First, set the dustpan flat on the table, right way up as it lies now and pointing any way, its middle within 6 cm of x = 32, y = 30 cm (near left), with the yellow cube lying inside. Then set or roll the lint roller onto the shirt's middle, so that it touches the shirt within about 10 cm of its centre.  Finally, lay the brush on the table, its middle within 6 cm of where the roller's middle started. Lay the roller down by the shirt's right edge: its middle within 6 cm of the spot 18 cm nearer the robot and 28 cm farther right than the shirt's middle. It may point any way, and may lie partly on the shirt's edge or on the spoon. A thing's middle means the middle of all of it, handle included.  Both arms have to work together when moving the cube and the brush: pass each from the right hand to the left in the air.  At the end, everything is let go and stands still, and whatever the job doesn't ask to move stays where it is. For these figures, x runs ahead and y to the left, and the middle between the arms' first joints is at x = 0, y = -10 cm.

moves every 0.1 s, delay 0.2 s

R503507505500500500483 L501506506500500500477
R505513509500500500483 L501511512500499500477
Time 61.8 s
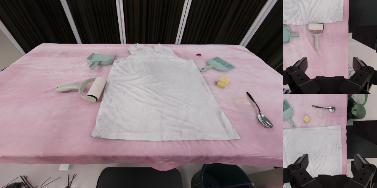C548 R563471299500600501494500400085e558386181 L438469304500600500497500400085e434387185

R513532522500503500486 L502527530500494500481
R521550533499506500495 L504542545499488500491
R529568541498512500500 L505556558498477500500
R533579546497516500500 L506565566497467499500
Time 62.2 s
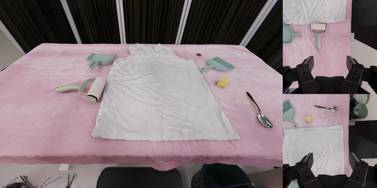C548 R564474302500600502493502400068e558385185 L439471308500600503499503400062e435385189

R533585546497519500500 L507569570497460499500
R531587546496521500500 L508570573497457498500
R529587545496521500500 L508573571497455498500
R527586546497521499500 L508574570497454498500
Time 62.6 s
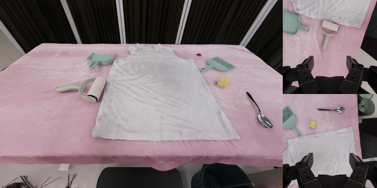C548 R572494314499600503478503402068e559379206 L440488324498600503529504404062e437379212

R526588545497521499500 L507578566497454498500
R524591542498521499500 L505580564498454499500
R523594538498521500500 L503584560498455500500
R522596535498520500500 L503586557499455500500
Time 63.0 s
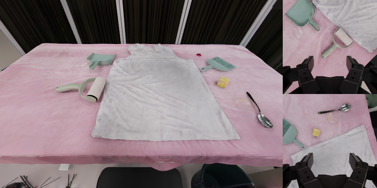C548 R579517325499600502459501409068e564380235 L442507342500600501569501428062e437381242

R519595531498517500500 L502589552499457500500
R517593529499513500500 L502591548499459501500
R513577524499509500500 L502590543499469501500
R510560520500505500500 L503588540500477502500
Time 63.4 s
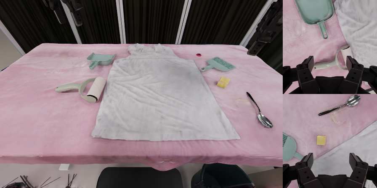C548 R584542332500600500444500417068e569391260 L443530355501600500594499465062e436392267

R507537515500504500500 L503571532500486501500
R505520512 L502555526500492501500
R504509509 L501533519501496501500
R503504507 L500517515501497501500
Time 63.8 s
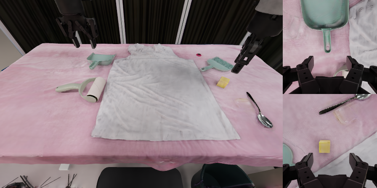C548 R586558336500600499440499420068e571403274 L444553364500600499599500486062e438406284

R503504504 L500507511
R502505502 L501503507
R502505501 L501504505
R502505501 L501505503
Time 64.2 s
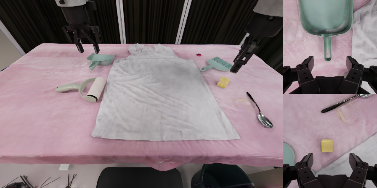C548 R586559337500600499439499420068e572404276 L444558367500600499599500488062e438412288

R501503501 L501505502
R500502501 L501504501
L500503501
hold
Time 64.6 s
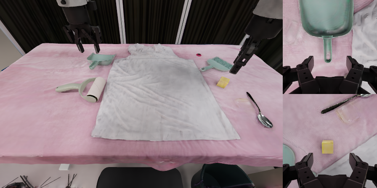C548 R587560338500600499438499421068e572405276 L444559368499600499599501489062e439412289

hold
hold
hold
hold
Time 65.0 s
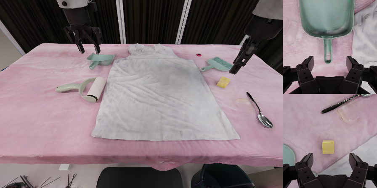C548 R587560338500600499438500421068e572405277 L444559368499600499599501490062e440413289

hold
R499505501 L499505501
R500511502 L498511504
R501527504 L497526507501499499500
R502541506 L495540510
R502546506 L496545508
R501546506 L497545506
R501537505 L498536505
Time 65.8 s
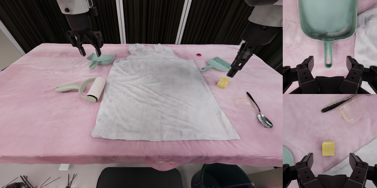C548 R587566338500600500438500421068e573409280 L443565369499600500600501491062e440417292

R501527506 L499526506
R502516506 L499514506
R502507505 L499506506
R502503504 L499501505
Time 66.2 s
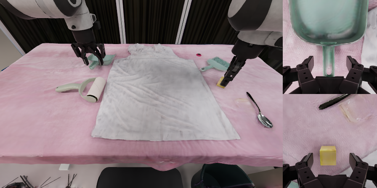C548 R587577338500600499438499421068e574417286 L443576369499600500600501492062e440425296

R501501503 L499499504
R501501502 L498499502
hold
hold
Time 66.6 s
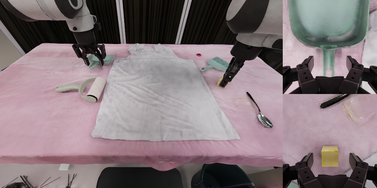C548 R587578339500600499438500421068e574419286 L443577370499600500600501492062e440427297

hold
R500501500500499500460 L500501500499501500460
R500502500500498500460 L501502500499500500460
R500501500500498500460 L502502500499500500460
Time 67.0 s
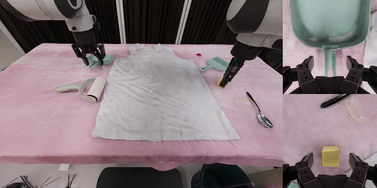C548 R587578339500600499438499422066e574419286 L442577370499600500600501491060e440427297

R500501500500498500460 L502502500499500500460
R500500500500499500460 L502501499499500500461
R501500500500500500462 L502500499499500500472
R500500500500500500470 L502500499499500500475
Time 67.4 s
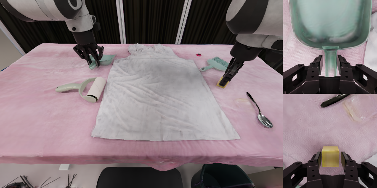C548 R587578340500600499439499421034e574419287 L442577371500600500600501491027e439427297

R500500500500500500471 L502500499499500500475
R500500500500500500471 L502500499499500500475
L502500499
L502500499
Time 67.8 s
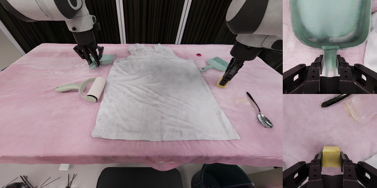C548 R587578340500600499439499421029e574419287 L442577371500600500600500491025e439427297

hold
hold
hold
hold
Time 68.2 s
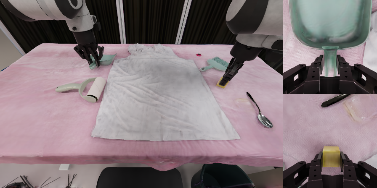C548 R587578340500600499439499421029e574419286 L442577371500600500600500491025e440427297

R500495500 L500492499
R500490500 L500483499
R499475499 L495465490
R497460498 L490447482
R488443494500499503490 L478441460
R479431487499497506490 L466442438
R465429478498493515490 L456455418
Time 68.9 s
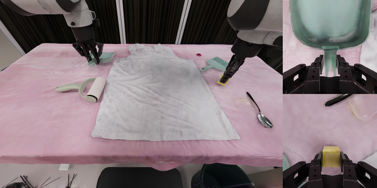C548 R588575342500600502439501421029e575416285 L442572370500600499600500491025e439423295

R457432472498490523490 L451468408
R452443467499487530490 L451478404
R452454465500485533490 L452484403
R449467465502484535490 L454486405503501500490
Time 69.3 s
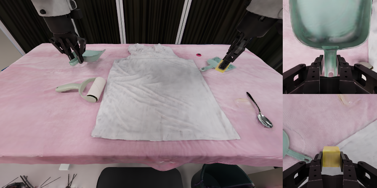C548 R577558342484599503444493417029e579405274 L431562352499600497600500491025e434409286

R445476466504484536490 L456486407503501500490
R440483468506485537490 L457485409503501500490
R437489470507485537490 L458485411504501500490
R434492473508486538490 L459488413504501500490
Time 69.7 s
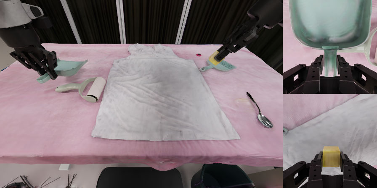C548 R562547335451587503462481410029e593401264 L416562326500600497600500492025e426401278

R433493475509487539490 L460493414504501500490
R432493478511489540490 L465505421503501500490
R432493481512490541490 L470517430503502500490
R432492485513492542490 L481530451503503500490
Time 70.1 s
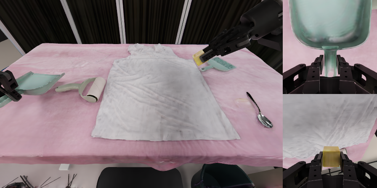C548 R545543329424565501481480404029e607409261 L402562301500600497600500493025e416398272

R431492488513494543490 L491540469503503500490
R429492491512496542490 L500539486503503500490
R426492492512497540490 L504534496503503500490
R424493494509498531490 L503523502503502500490
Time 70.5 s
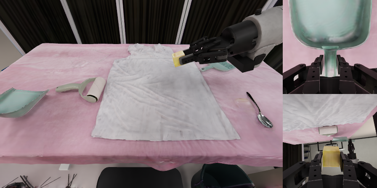C548 R527542325406533501496490401029e621428261 L394569285500600498600500493025e405404273

R423493495505499523490 L502513504503502500490
R428495495502499514490 L502505504503502500490
R433498495500498507490 L502500504503502500490
R448501494499498503490 L503500503503502500540
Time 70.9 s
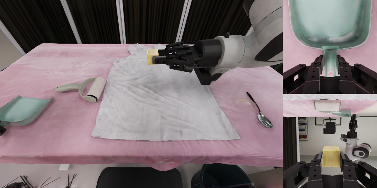C548 R507540324400504502498500400029e626450265 L394577284500600497600500493025e401412279

R461502493499497501490 L504500502503502500540
R476503492 L503500501502501500540
R487503492 L503500499501500500540
R492503491 L502492499501500500536
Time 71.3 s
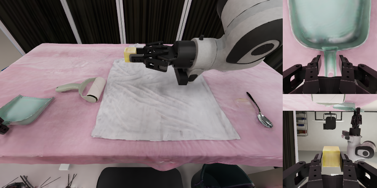C548 R493539325400500502498501400029e623458270 L394577285499600499600500491039e401413279

R493503490 L502483499501500500527
R492502489 L505461501501500499517
R491502488498498500490e493495507 L509440502501499498508
R492502488498498500490e493494507 L525426510500499489500
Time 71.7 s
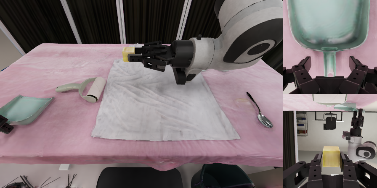C548 R493539326400500502498502400029e622459270 L394576286499600500600501490076e401411278

R493503489 L541419518500498481500
R497503491 L554426524499497468500e476446382
R502501494 L560435526498496459500e455474390
R504499497 L571447532497497449500e433506408
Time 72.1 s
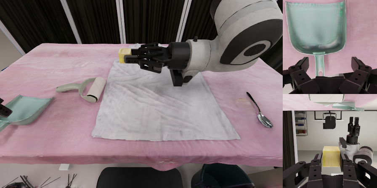C548 R490540324400500501499500400029e621459272 L402562292510600501599490490080e402399264

R505498499 L584454543498497440500e415537426
R504498499 L593457558500496433500e401566445
R503497499 L597461572504494429500e394594465
R501497499 L594469573505493431500
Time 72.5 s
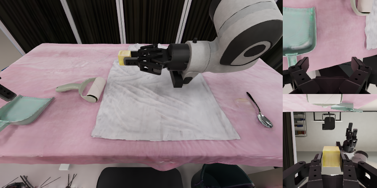C548 R490540323400501501499500400029e621458272 L418552294541591494591459495080e391396246

R500498499 L594478563503493434500
L597483552501495436500
Re497498503 L597487544499496439500
Re497497503 L595491537499496450500
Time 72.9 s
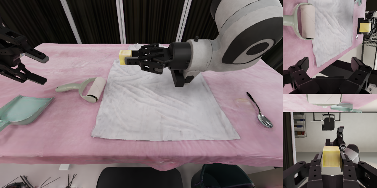C548 R491540323400501500500500400029e621457272 L442543311585552497552415498080e368419241

L593493532499497461500
L580493522500498475500e506570537
L566493515500498485500e512540536
L546495510500499493500
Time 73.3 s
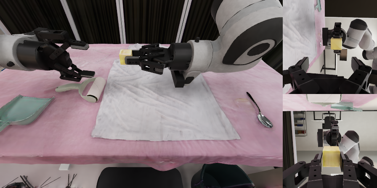C548 R491539323400500501499500400029e621457272 L470541320600510498510400500080e359453248

L532495505
L516494504
R501501502 L507494504
R501501502 L502494504
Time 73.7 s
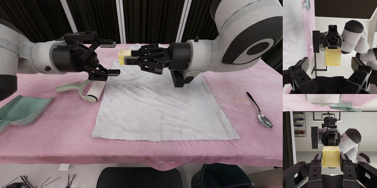C548 R490540322400500500500500400029e620456273 L486541322600501498501400501080e362463257

L501494503
L501494503
L502494502
L502495501
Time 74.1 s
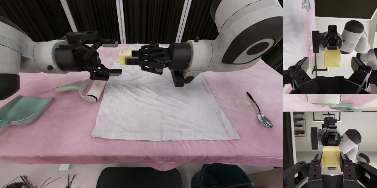C548 R491540323400501500500500400029e620456273 L486541323600501498501400501080e362463258

L502496500
L501497499
L501498498
L501499498
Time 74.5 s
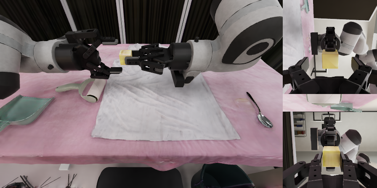C548 R491540323400500500500500400029e620456273 L486540324600500500500400500080e362463258

L501499498
hold
hold
hold
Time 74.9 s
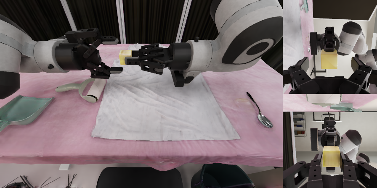C548 R491540323400500500500500400029e620456273 L487540323600500500500400500080e362463258

hold
L502501499500500500460
L504502499500500500460
L504502499500500500460
L503502500500500500460e502498505
L502503500500500501460e502498504
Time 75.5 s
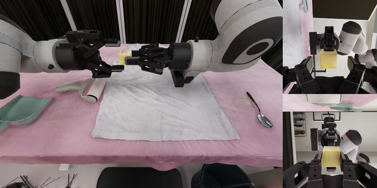C548 R491540323400500500500500400029e620456273 L487540323600499499499400500061e362463258

L501503500500500501460
L501502500500500501463
L501501499500500500470
L501501500500500500470
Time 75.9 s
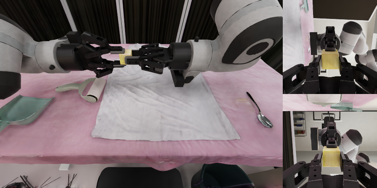C548 R491540323400500500500500400029e620456273 L488540323600500500500400500030e363463258

L501501500500500500470
R500501500500500500537
R501501500500500500537
R501501500500500500536
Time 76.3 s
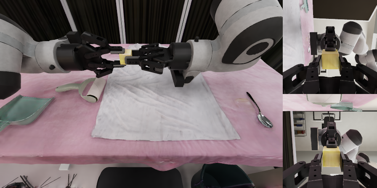C548 R491540323400500500500500400029e620456273 L488540323600500500500400500030e363463259

R501501500500500500529 Le502496504
R505501500500500500520 L489501500e500490500
R509500501500500500512 L479501500
R520500501 L454503497502501504490
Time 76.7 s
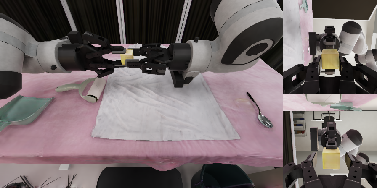C548 R491540323400500500500500400058e620456273 L489540323600499500499400500030e363462259

R530498500 L433502494504501506490
R545497501501499498492 L417503489512502518490
R557496502501499496492 L409504483519504529490
R564497505503498490495 L412504475523509538490e512399469
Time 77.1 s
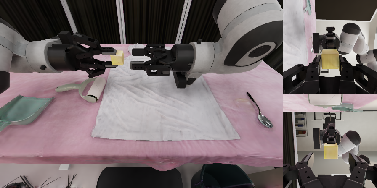C548 R494541324400500502498500400064e621456272 L478542324600504501504400497030e362455257

R565497507504497484500 L418503471525512544490e525391473
R563498510505495476500 L424504468525516548490
R559499510505494470500 L427506466524519550490
R556501512506493465500 L427507464522522550490
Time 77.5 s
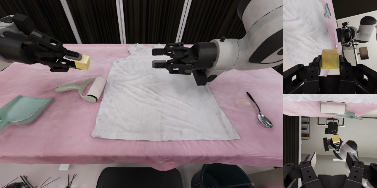C548 R511543328400508505496505400058e624448266 L452544323593535503535410473030e363434248

R553504513506493462500 L425507464520523549490
R550506514506493461500 L423509464517526548490
R549507516505492460500 L422509465515527548490
R549509518505492460500e442437511 L424517467511529548490e574451523
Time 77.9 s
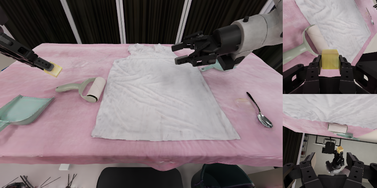C548 R528544335406535504501514401058e620432265 L431546318567574502562445445030e377409246

R550509521505492460500 L426523470509530548490e575466542
R551508525505492460500 L436538476505528543490
R551506530505492461500 L445551482504525538490e562518588
R551506532505493462500 L461558488502517527490e543536587
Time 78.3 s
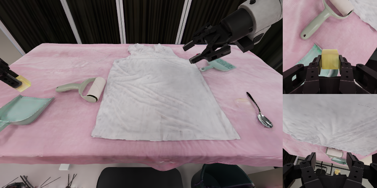C548 R542548341425566501515518403058e607417269 L409553309528596500561482423030e394396252

R550506534505493463500 L472566490501512518490e528551584
R549507534504493464500 L481563491500507511490e515553572
R549508535504493464500 L488557492499504506490
R548509537504493466500 L493541495
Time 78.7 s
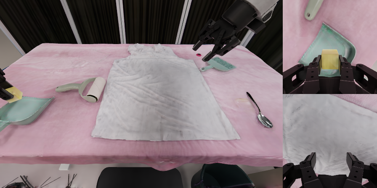C548 R557553349454589499530515406058e592410274 L399562307503600501550500413030e406399268

R548510539504493468500 L494527497
R546512540503495474500 L495516498
R545516541503497480500 L496510498
R540519538502499488500 L498509498499498499522
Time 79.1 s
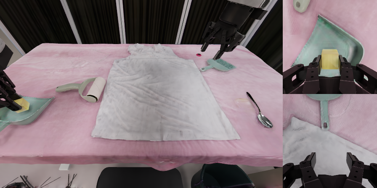C548 R571557358486599498543504410058e579411280 L397573306499600501547501412030e408409280

R536521534502501493500 L499510497499498499522
R528517528501502496500 L500509497499498499522
R520511522501502497500 L499508497499499499514
R511504517 L499496497500499499505
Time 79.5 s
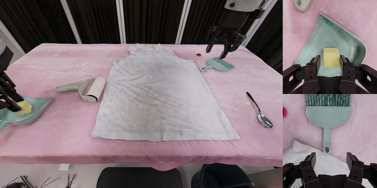C548 R582563366498600499546500411058e575417285 L397574306499600501547501412043e408410281

R506498513 L499485498
R503494510 L504463501500501500512
R503493508 L509443503499502500512
R503493507 L528438511499512499509
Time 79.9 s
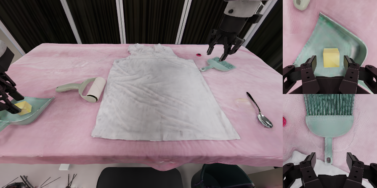C548 R585567369499600500546500411058e576422288 L397574307499600501547501412054e408409280

R502494505 L542440519498520500500
R501496503 L558460527498530500500
R500498500 L569479532498537501500
R500499499 L572500535497537501500
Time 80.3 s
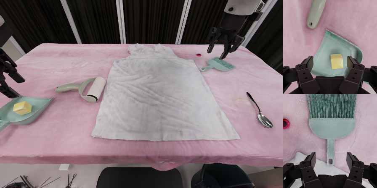C548 R586565371500600500546500411058e576422288 L405560314500600502536502407064e412399271

L570514538497535501500
L553520532497525501500
L536523525497515501500
L515520513497507500500
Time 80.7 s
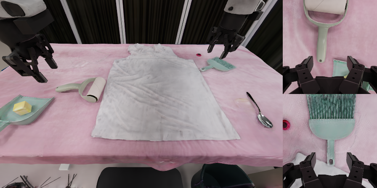C548 R586565371500600500545500411058e576422288 L427556325500600503502503400064e420397272

L502514506497503501500
L495509501498502501500
L494505499
L494503498
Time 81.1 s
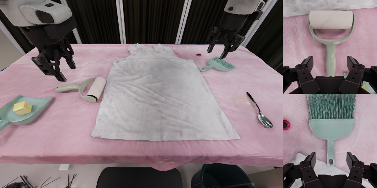C548 R586565371500600500545500411058e576422288 L435561331501600502494502400064e423401278

L495502498
L496502498
L497502499
L498501499
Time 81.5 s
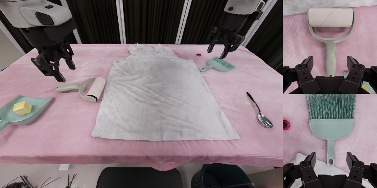C548 R586565371500600500545500411058e576422288 L434561330500600501493501400064e423402279

hold
hold
hold
hold
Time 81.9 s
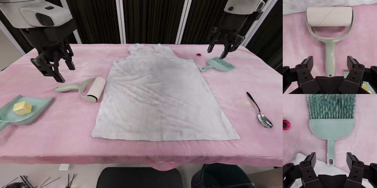C548 R586565371500600500545500411058e576422288 L434562330500600500492500400064e423402279

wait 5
R500509500 L502510500
R500519500500499500500 L502519500
R500535501500498500500 L502535500
R500549503 L503548502
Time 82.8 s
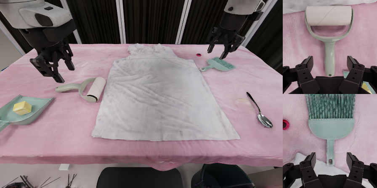C548 R586565370500600499545499411058e576423288 L433562330500600500491500400064e423403280

R501549507 L504546503
R502545512503498500500 L505540504
R503531515504498500500 L504526506
R504520516504499500500 L502513508502497500500
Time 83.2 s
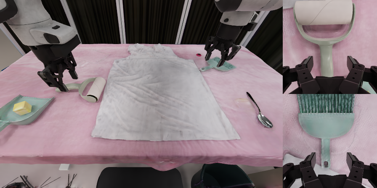C548 R585574367500600497545497411058e576427290 L433573328500600499490499400064e424410286

R505511516504499500500 L501504508502497500500
R504508516504499499500 L501500508502497501500
R503508514503498500500 L501499506502497501500
R502508513503498500500 L501499504502497501500
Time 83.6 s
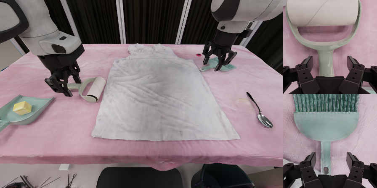C548 R585579368499600497545498411058e577432292 L434578329500600498490498400064e425415290

R502509510 L502499503
R501508507 L502499502
R501506504501499500460 L501500501501500500460
R501503502500500500460 L500501500500500500460
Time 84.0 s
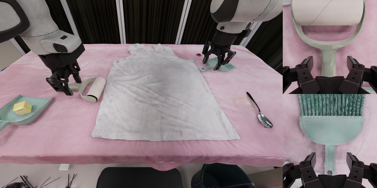C548 R586580370500600499546499411058e577433292 L434578330500600500493500400064e426415290

R501500501500500500460 L499501499500500500460
R501498500500500500460 L499501499500500500460
R500498499500500500463 L500501499500500499460
R500498498500500500472 L500501499500500499468
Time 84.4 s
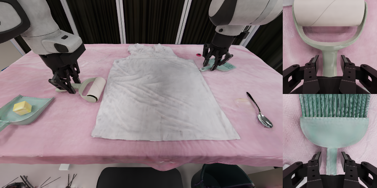C548 R586582371500600500547500412032e577435293 L434578330499600500493500400036e427415290

R500498498500500500481 L500501499500500499468
R500498498500500500481 L500501499500500499468
R500498498500501500481
R500498498
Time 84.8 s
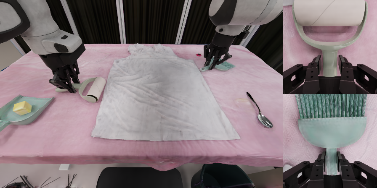C548 R586582371500600500547500412019e577435293 L434578330499600500493500400032e427415290

R500498498
R500498498
R500498498
R499498498
R499498498
R499498498
R499498498
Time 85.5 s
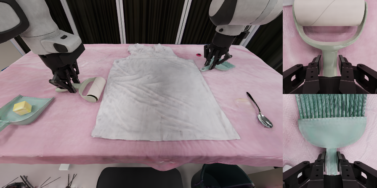C548 R586582371500600500547500412019e577435293 L434578330500600501493501400032e426415290

R500499498
R500499499 L500493499
L500485499
L507466501
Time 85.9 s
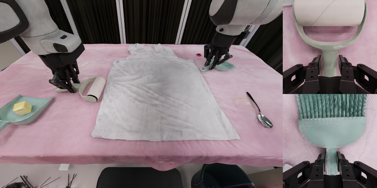C548 R586581371499600500546500411019e577435293 L434578330500600501493501400032e425415290

L515448504
L533438511
L546435517499500503490
L562446520499500504490
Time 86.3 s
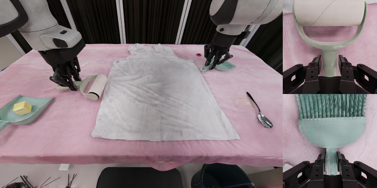C548 R586581371499600500546500411019e577434293 L437573332503600501493501400032e424412288

L573460521499499503490
L578475523499498503490
L581486526499497503490
L581492529498496503490
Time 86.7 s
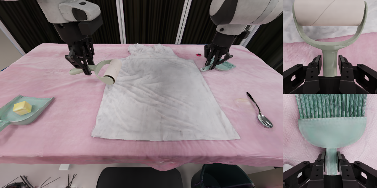C548 R586581371499600500546500411019e577434293 L456560338503600501490502401032e429405282

L582496532498496503490
L583503534498496502490
L583508535499496502490
L575521532499496502490e547539520
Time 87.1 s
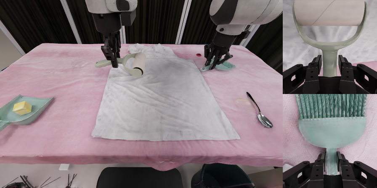C548 R586581371499600500546500411019e577434293 L480558345501600501489501401032e441407285

L568532528499496502490
L547540521499496502490
L530544516499496502490
L514536512499496502490
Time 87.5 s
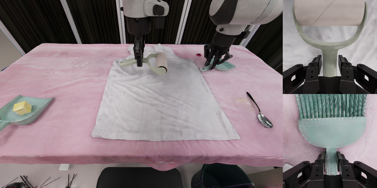C548 R586581371500600500546500411019e577434293 L501564352501600501489501401032e451417290

L507525512500497501490
L506511511501497501490
L508500511
R500492501 L508497510
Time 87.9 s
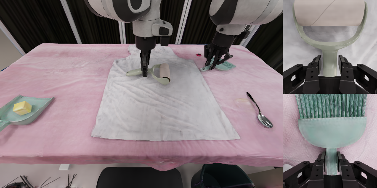C548 R586581371500600500546500411019e577434293 L505576353501600499491499400032e456428295

R500484500 L508497510
R496462497 L508498510502498501540
R492442493 L508499510502498501540
R479428479498504504490 L508499510502498501540
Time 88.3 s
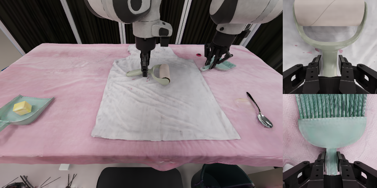C548 R586580372500600501546501411019e577433292 L505577353501600499491499400032e456429295

R467422466497508508490 L507498507501498501533
R451432449495513513490 L506489503500498501524
R442443438495516516490 L505480501500498501514
R436460430494517518490 L503460497500498499505
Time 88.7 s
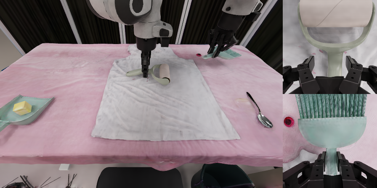C548 R581562371497600503541504409019e575420287 L506578356501600500491500400064e457430295

R434472427493518518490 L500441491500498497500
R432480432494518517490 L495425475499496485500
R430483439494518517490 L489416458498495473500
R426485449495517516490 L479421443497496467500
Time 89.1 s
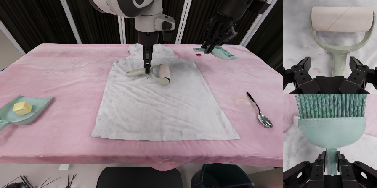C548 R561551354479598500523505403019e575406277 L509571358504600502493502400074e454426294

R423486457495516515490 L470430434498497466500
R423488471496511510490 L471449438499498477500
R422491481497507506490 L479465446500500486500
R433492491499504503490 L491480459500502494500
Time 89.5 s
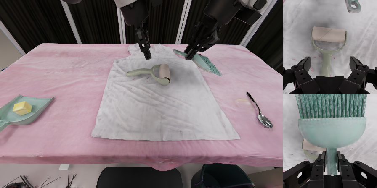C548 R538548340463593500504501400019e574401272 L506550349536593500501500400074e432414289

R442494497 L500487470500503498500
R456497500 L503491479500503501500
R467498501 L501493485500503501500e508486490
R480499503 L498494487501502502500
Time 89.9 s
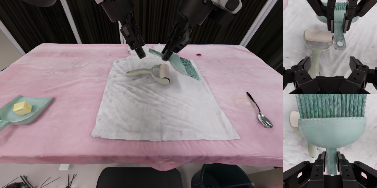C548 R518547336460592500500499400019e569400272 L503545341545589501502500400074e418410285

R488500504 L497495487501503502500
R493500505 L497495488501502502500
R494500505 L498496492
R494500505 L498498496
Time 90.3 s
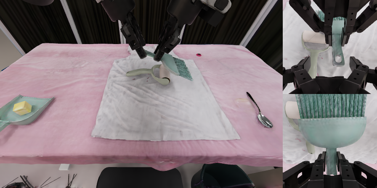C548 R513546335461592500499499400019e566400272 L503544339545589500501500400074e419408284

R494500505
R494500505
R494500504 L501502502
R496500503 L502502502
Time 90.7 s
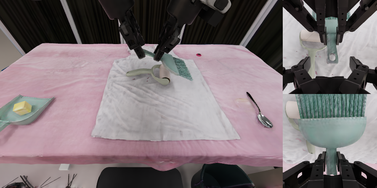C548 R513546336461592500499500400019e566400273 L502542337544590500500500400074e420406282

R498500502 L502502502
L502502502
L502502502
L502502502
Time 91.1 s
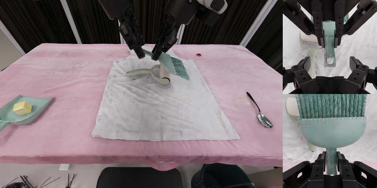C548 R511546337459591500499500400019e566401273 L502542337544590500500501400074e420406282

L502502502
L502502502
L502501502
L501501502
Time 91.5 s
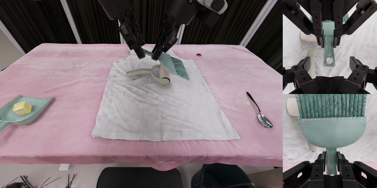C548 R511546337459591500499500400019e566401274 L502543337544590500500500400074e420406282

hold
hold
hold
hold
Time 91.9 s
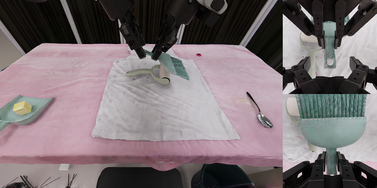C548 R511546337459591500499500400019e566401274 L503543337544590500500500400074e420407282

hold
L502501499500501501460
L505503499500502501460
L505502499500502501460
L504501499499501501460
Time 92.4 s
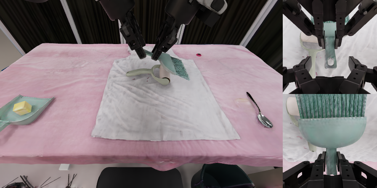C548 R511546337459591500499500400019e566401274 L503543337544590500500500400065e420407283

L501501500499501500460
L499500500499500500460
L498501500499500500470
L499501499499500500480
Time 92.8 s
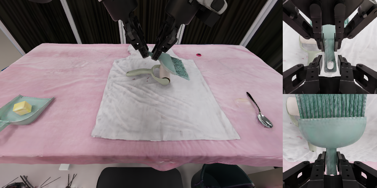C548 R511546337459591500499500400019e566401274 L504543337544590500499501400025e422407283

L499500499499500500481
L499500498499500500481
R501499499500500500540 L499500498499500500481
R502498499500499500540 L499500498
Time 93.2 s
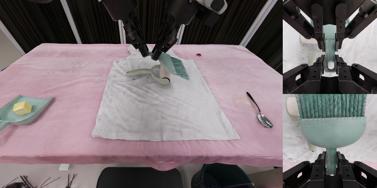C548 R511546337459591500499500400019e566401274 L504543337544590500499501400019e422407283

R502498499500499500540 L499500499
R502498499500500500536 L499499500
R503494499500500500527 L499499501
R505489499500500500519 L500498501
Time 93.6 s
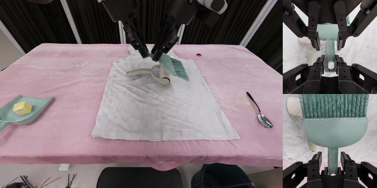C548 R511546337459591500500500400041e566401273 L504544337544590499499499400019e421407283

R510477498499500500511 L492499501
R514467497 L484499501
R513466495 L461501501
R512469494 L442503501
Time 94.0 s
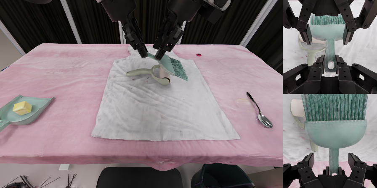C548 R513544338459591501499501400064e567399272 L503544337544590499500499400019e420407283

R502482501499500499500 L424504499500505498490
R493494508498500497500 L415505497499509496490
R483509521498501491500 L413505496498513493490
R476519533497503485500 L415505497498515490490
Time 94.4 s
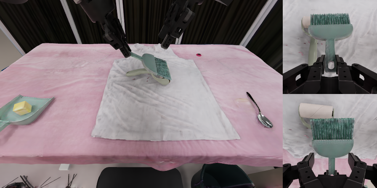C548 R517536339460592502500502400064e566395266 L485545339544590498498499400019e410408279

R471530541497505480500 L420505499498517487490
R469540543497506478500 L423505503498517486490
R475553537497506477500 L425507505498517485490e452535482
R483562532497506476500 L426510507499517485490e460539489
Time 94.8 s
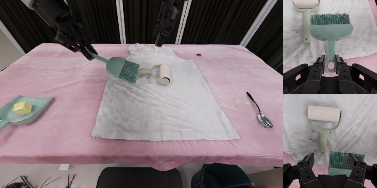C548 R512539346474597502499501400064e557398270 L456547338549586488484495401019e390412270

R492560524498505481500 L429523507499517485490
R498554519499504486500 L432535507499517484490
R501537515499503492500 L447555507499514486490
R503522514500503495500 L460571507499511488490
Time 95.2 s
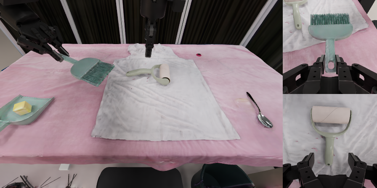C548 R506553352494600500495500400064e542408277 L430549338558578477467496406019e378421265

R502510513500502497500 L480572507499508492490
R500504511500502497500 L494568508499505495490e502560529
R498503508500502497500 L502550509499504498490e508542525
R498504506500502497500 L503534509500504501490
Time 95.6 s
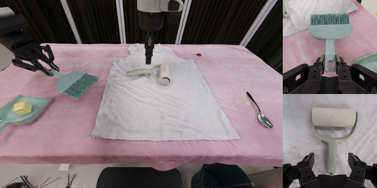C548 R507559354498600500494500400064e538413280 L416566337564571471459500409019e371439268

R498504504 L501518509500503502490
R498504502 L498509508500503502490
R499503501 L496504506501502502490
L496502504500502502490
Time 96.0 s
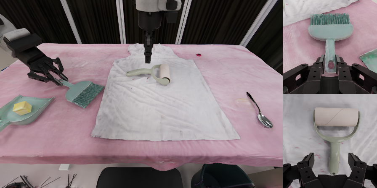C548 R507560355500600500493500400064e537414281 L418577339566569470458500409019e372449272

L497501502500502502490
L498501501500502502490
L499501501500502502490
L499501501500502502490
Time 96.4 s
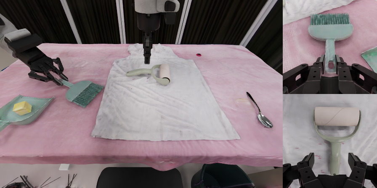C548 R507561356500600500492500400064e536415281 L417578339565569470458501409019e372450273

L499501501500502502490
hold
hold
L498499499
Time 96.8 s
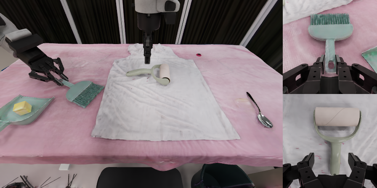C548 R507561356500600500492500400064e536415281 L417578340565570470457500410019e373450273

L498498499
L498498498
L498498498
L498498498
L499499499
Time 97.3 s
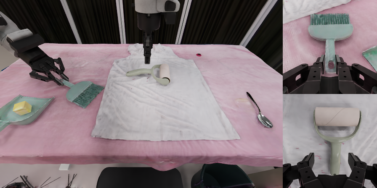C548 R507561356500600500492500400064e536415281 L417578340564570469456500410019e373450274

hold
hold
L502499499
L502499499
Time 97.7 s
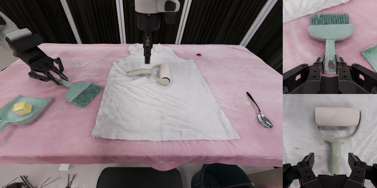C548 R507560356500600500492500400064e536415281 L417578340564571469456500410019e373450274

L502499499
L502499499
R501500498
R501500498
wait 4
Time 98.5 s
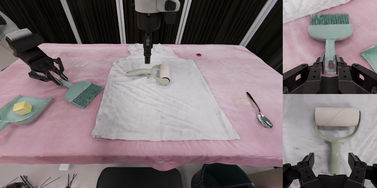C548 R507560356501600500492500400064e536415281 L417578340564571469456500410019e373449274

hold
hold
R497505498 L500500501500500500540
R494511495 L500499501500500500540
R490524492500502501500 L500499501500500500540
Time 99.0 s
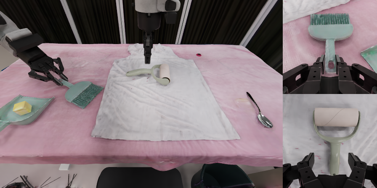C548 R507560355501600500492500400064e536415281 L417578340563571469456500410019e373449274

R487536491 L500499501500500500531
R489543496501503500500 L498491502500500500521
R491546501502503500500 L496483503500500500512
R493540506503503501500 L489462506
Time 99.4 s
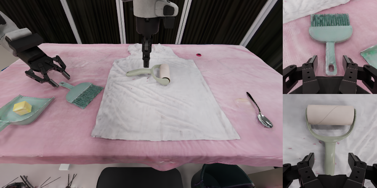C548 R505564352500600498492498400064e536416282 L417578340563571469456500410052e373449274

R494533512503502501500 L482442507
R495523514504502501500 L475428509
R495515515504502501500 L471422510
R495511514503502501500 L476436507
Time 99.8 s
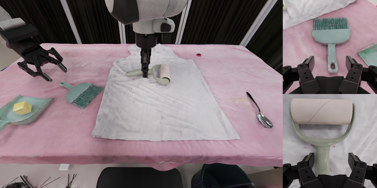C548 R505573349501600497492497400064e534422284 L414569342562571468454500411060e374444273

R496509513503502500500 L483452505499498499500
R496509513503502500500 L494474502498497498500
R497509510503502500500 L501489501498497497500e502495500
R498508507 L505497500498497496500e501500501
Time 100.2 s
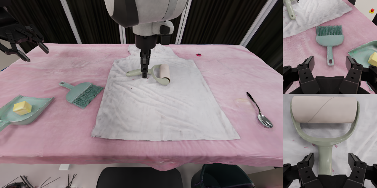C548 R504574350500600498491498400064e533424285 L405550345561573468454500411060e374433269

R498506503 L505500500499498497500
R499503501500501500460 L503501500499498497500
R499500500500500500460 L502501500
R500498500500500500460 L502501501
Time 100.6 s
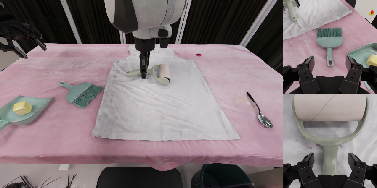C548 R504577353500600500490500400062e532426286 L405548345562572468455500411060e374431268

R501498500500500500460 L501501501
R501498499500500500460
R501499498500500500466
R501499498500500500469
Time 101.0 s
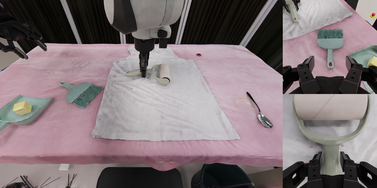C548 R503577353500600500490500401033e532427286 L406548345564570469457499410060e374432268

R501499498500500500469 L499500502
R501499498500500500469 L498500502
R501499498 L498500501
R501499498
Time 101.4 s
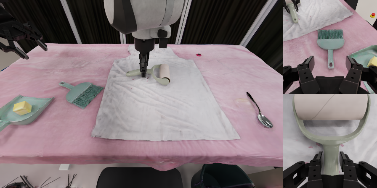C548 R503577353500600500490500401031e532427286 L406548345564570469456500410060e375432269

R501499498
R501499498
R501499498
R501499498
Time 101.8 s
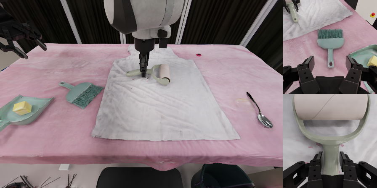C548 R503577353500600500490500401031e532427286 L406548345564570469456500410060e375432269

R501491498
R501483498
R510468494499498500490
R517456490499496500490
R538454478499486500490
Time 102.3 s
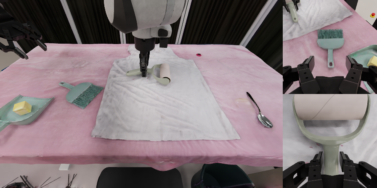C548 R504576353500600501490501401031e532425285 L406548345564570469456500410060e374432269

R556457468498476500490
R572468459498464500490
R579478454499457500490
R579486452499452501490
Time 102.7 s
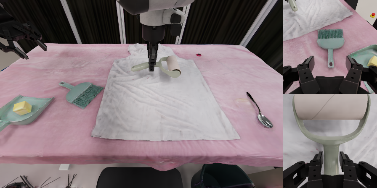C548 R513566349501600501502501400031e538415281 L406548345564570469456500410060e374432269

R576490451499450502490
R572492453499449502490
R571492455500449502490
R570492457500449502490
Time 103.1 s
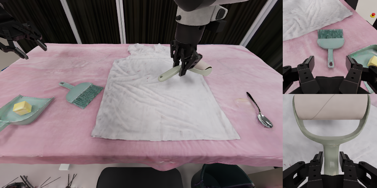C548 R539563335502600499546499411031e553406278 L406548345564570469456500410060e374432269

R570492458500449502490
R569495459501450502490
R570498461501452502490
R565509465501462501490
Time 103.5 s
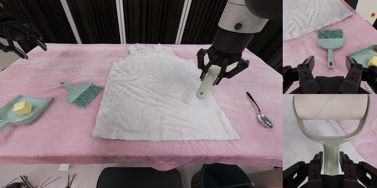C548 R562563322501600499582498443031e568402274 L406548345564570469456500410060e374432269

R560520469501471501490
R540530480501482501490
R522539490500488501490
R507539499500492501490
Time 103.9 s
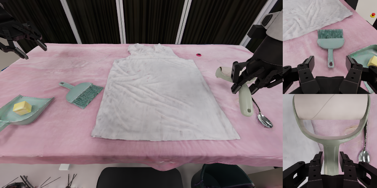C548 R582565310501600500597499475031e580402272 L406548345564570469456500410060e374432269

R501535506500494501490
R500527510501494500490
R502519511501495500490
R503513510501496499490
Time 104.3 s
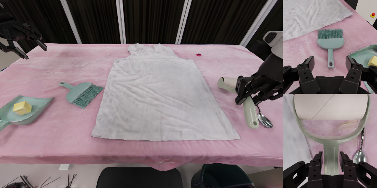C548 R585573306500600499598500479031e582409277 L406548345564570469456500410060e374432269

R504509509501497500490
R503508508501497500539
R503508508500497500539
R503508507500497500539
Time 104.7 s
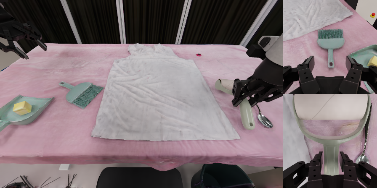C548 R585575307500600500598500480031e581411280 L406548345564570469456500410060e374432269

R502508506500497500530
R502501503500498500522
R501492501500499500514
R501471500500499500506
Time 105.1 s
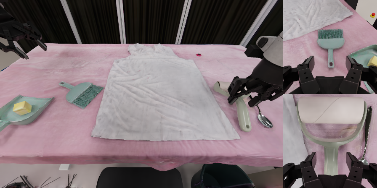C548 R586576308500600500598500482060e581412280 L406548345564570469456500410060e374432269

R501452499
R501436497
R502425492
R503432487
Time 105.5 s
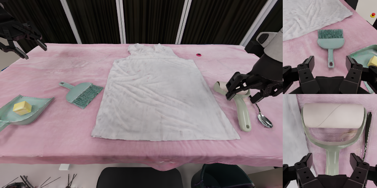C548 R585572311499600502599501483070e583409277 L406548345564570469456500410060e374432269

R503445483497500498500
R501465480496500498500
R499480480496500499500
R498489481496500499500
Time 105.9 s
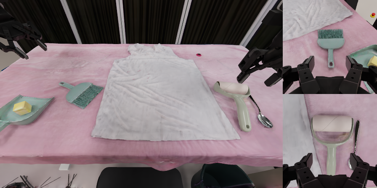C548 R586556313499600503599501483070e586397263 L406548345564570469456500410060e374432269

R498493483496500500500
R499494485496501499500
R500494486496501499500
R500493488
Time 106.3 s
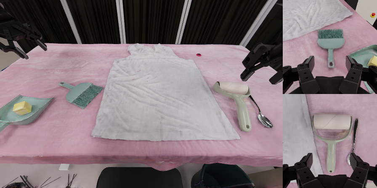C548 R586554312499600503599501483070e585394259 L406548345564570469456500410060e374432269

R500494492
R500496496
R501498499
hold
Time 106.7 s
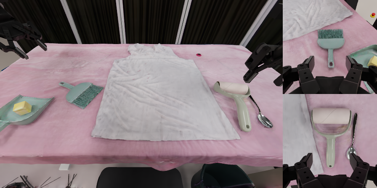C548 R586552309500600500598500483070e585393257 L406548345564570469456500410060e374432269

hold
R500502501
R500502501
R499502501
R499502501
R499502501
R499502501
R499502501
R499502501
R500502501
R500502502
R500501502
R500501502
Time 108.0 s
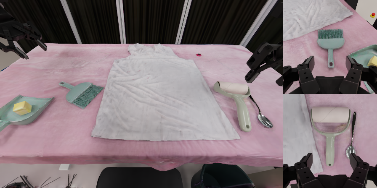C548 R586552308500600499598500483070e584392257 L406548345564570469456500410060e374432269

R501500503
R501500503
R501500503
hold
hold
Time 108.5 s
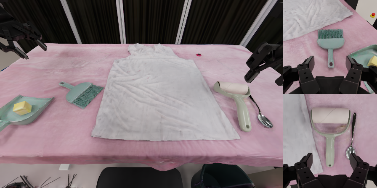C548 R586552309500600499598500483070e584392257 L406548345564570469456500410060e374432269

done
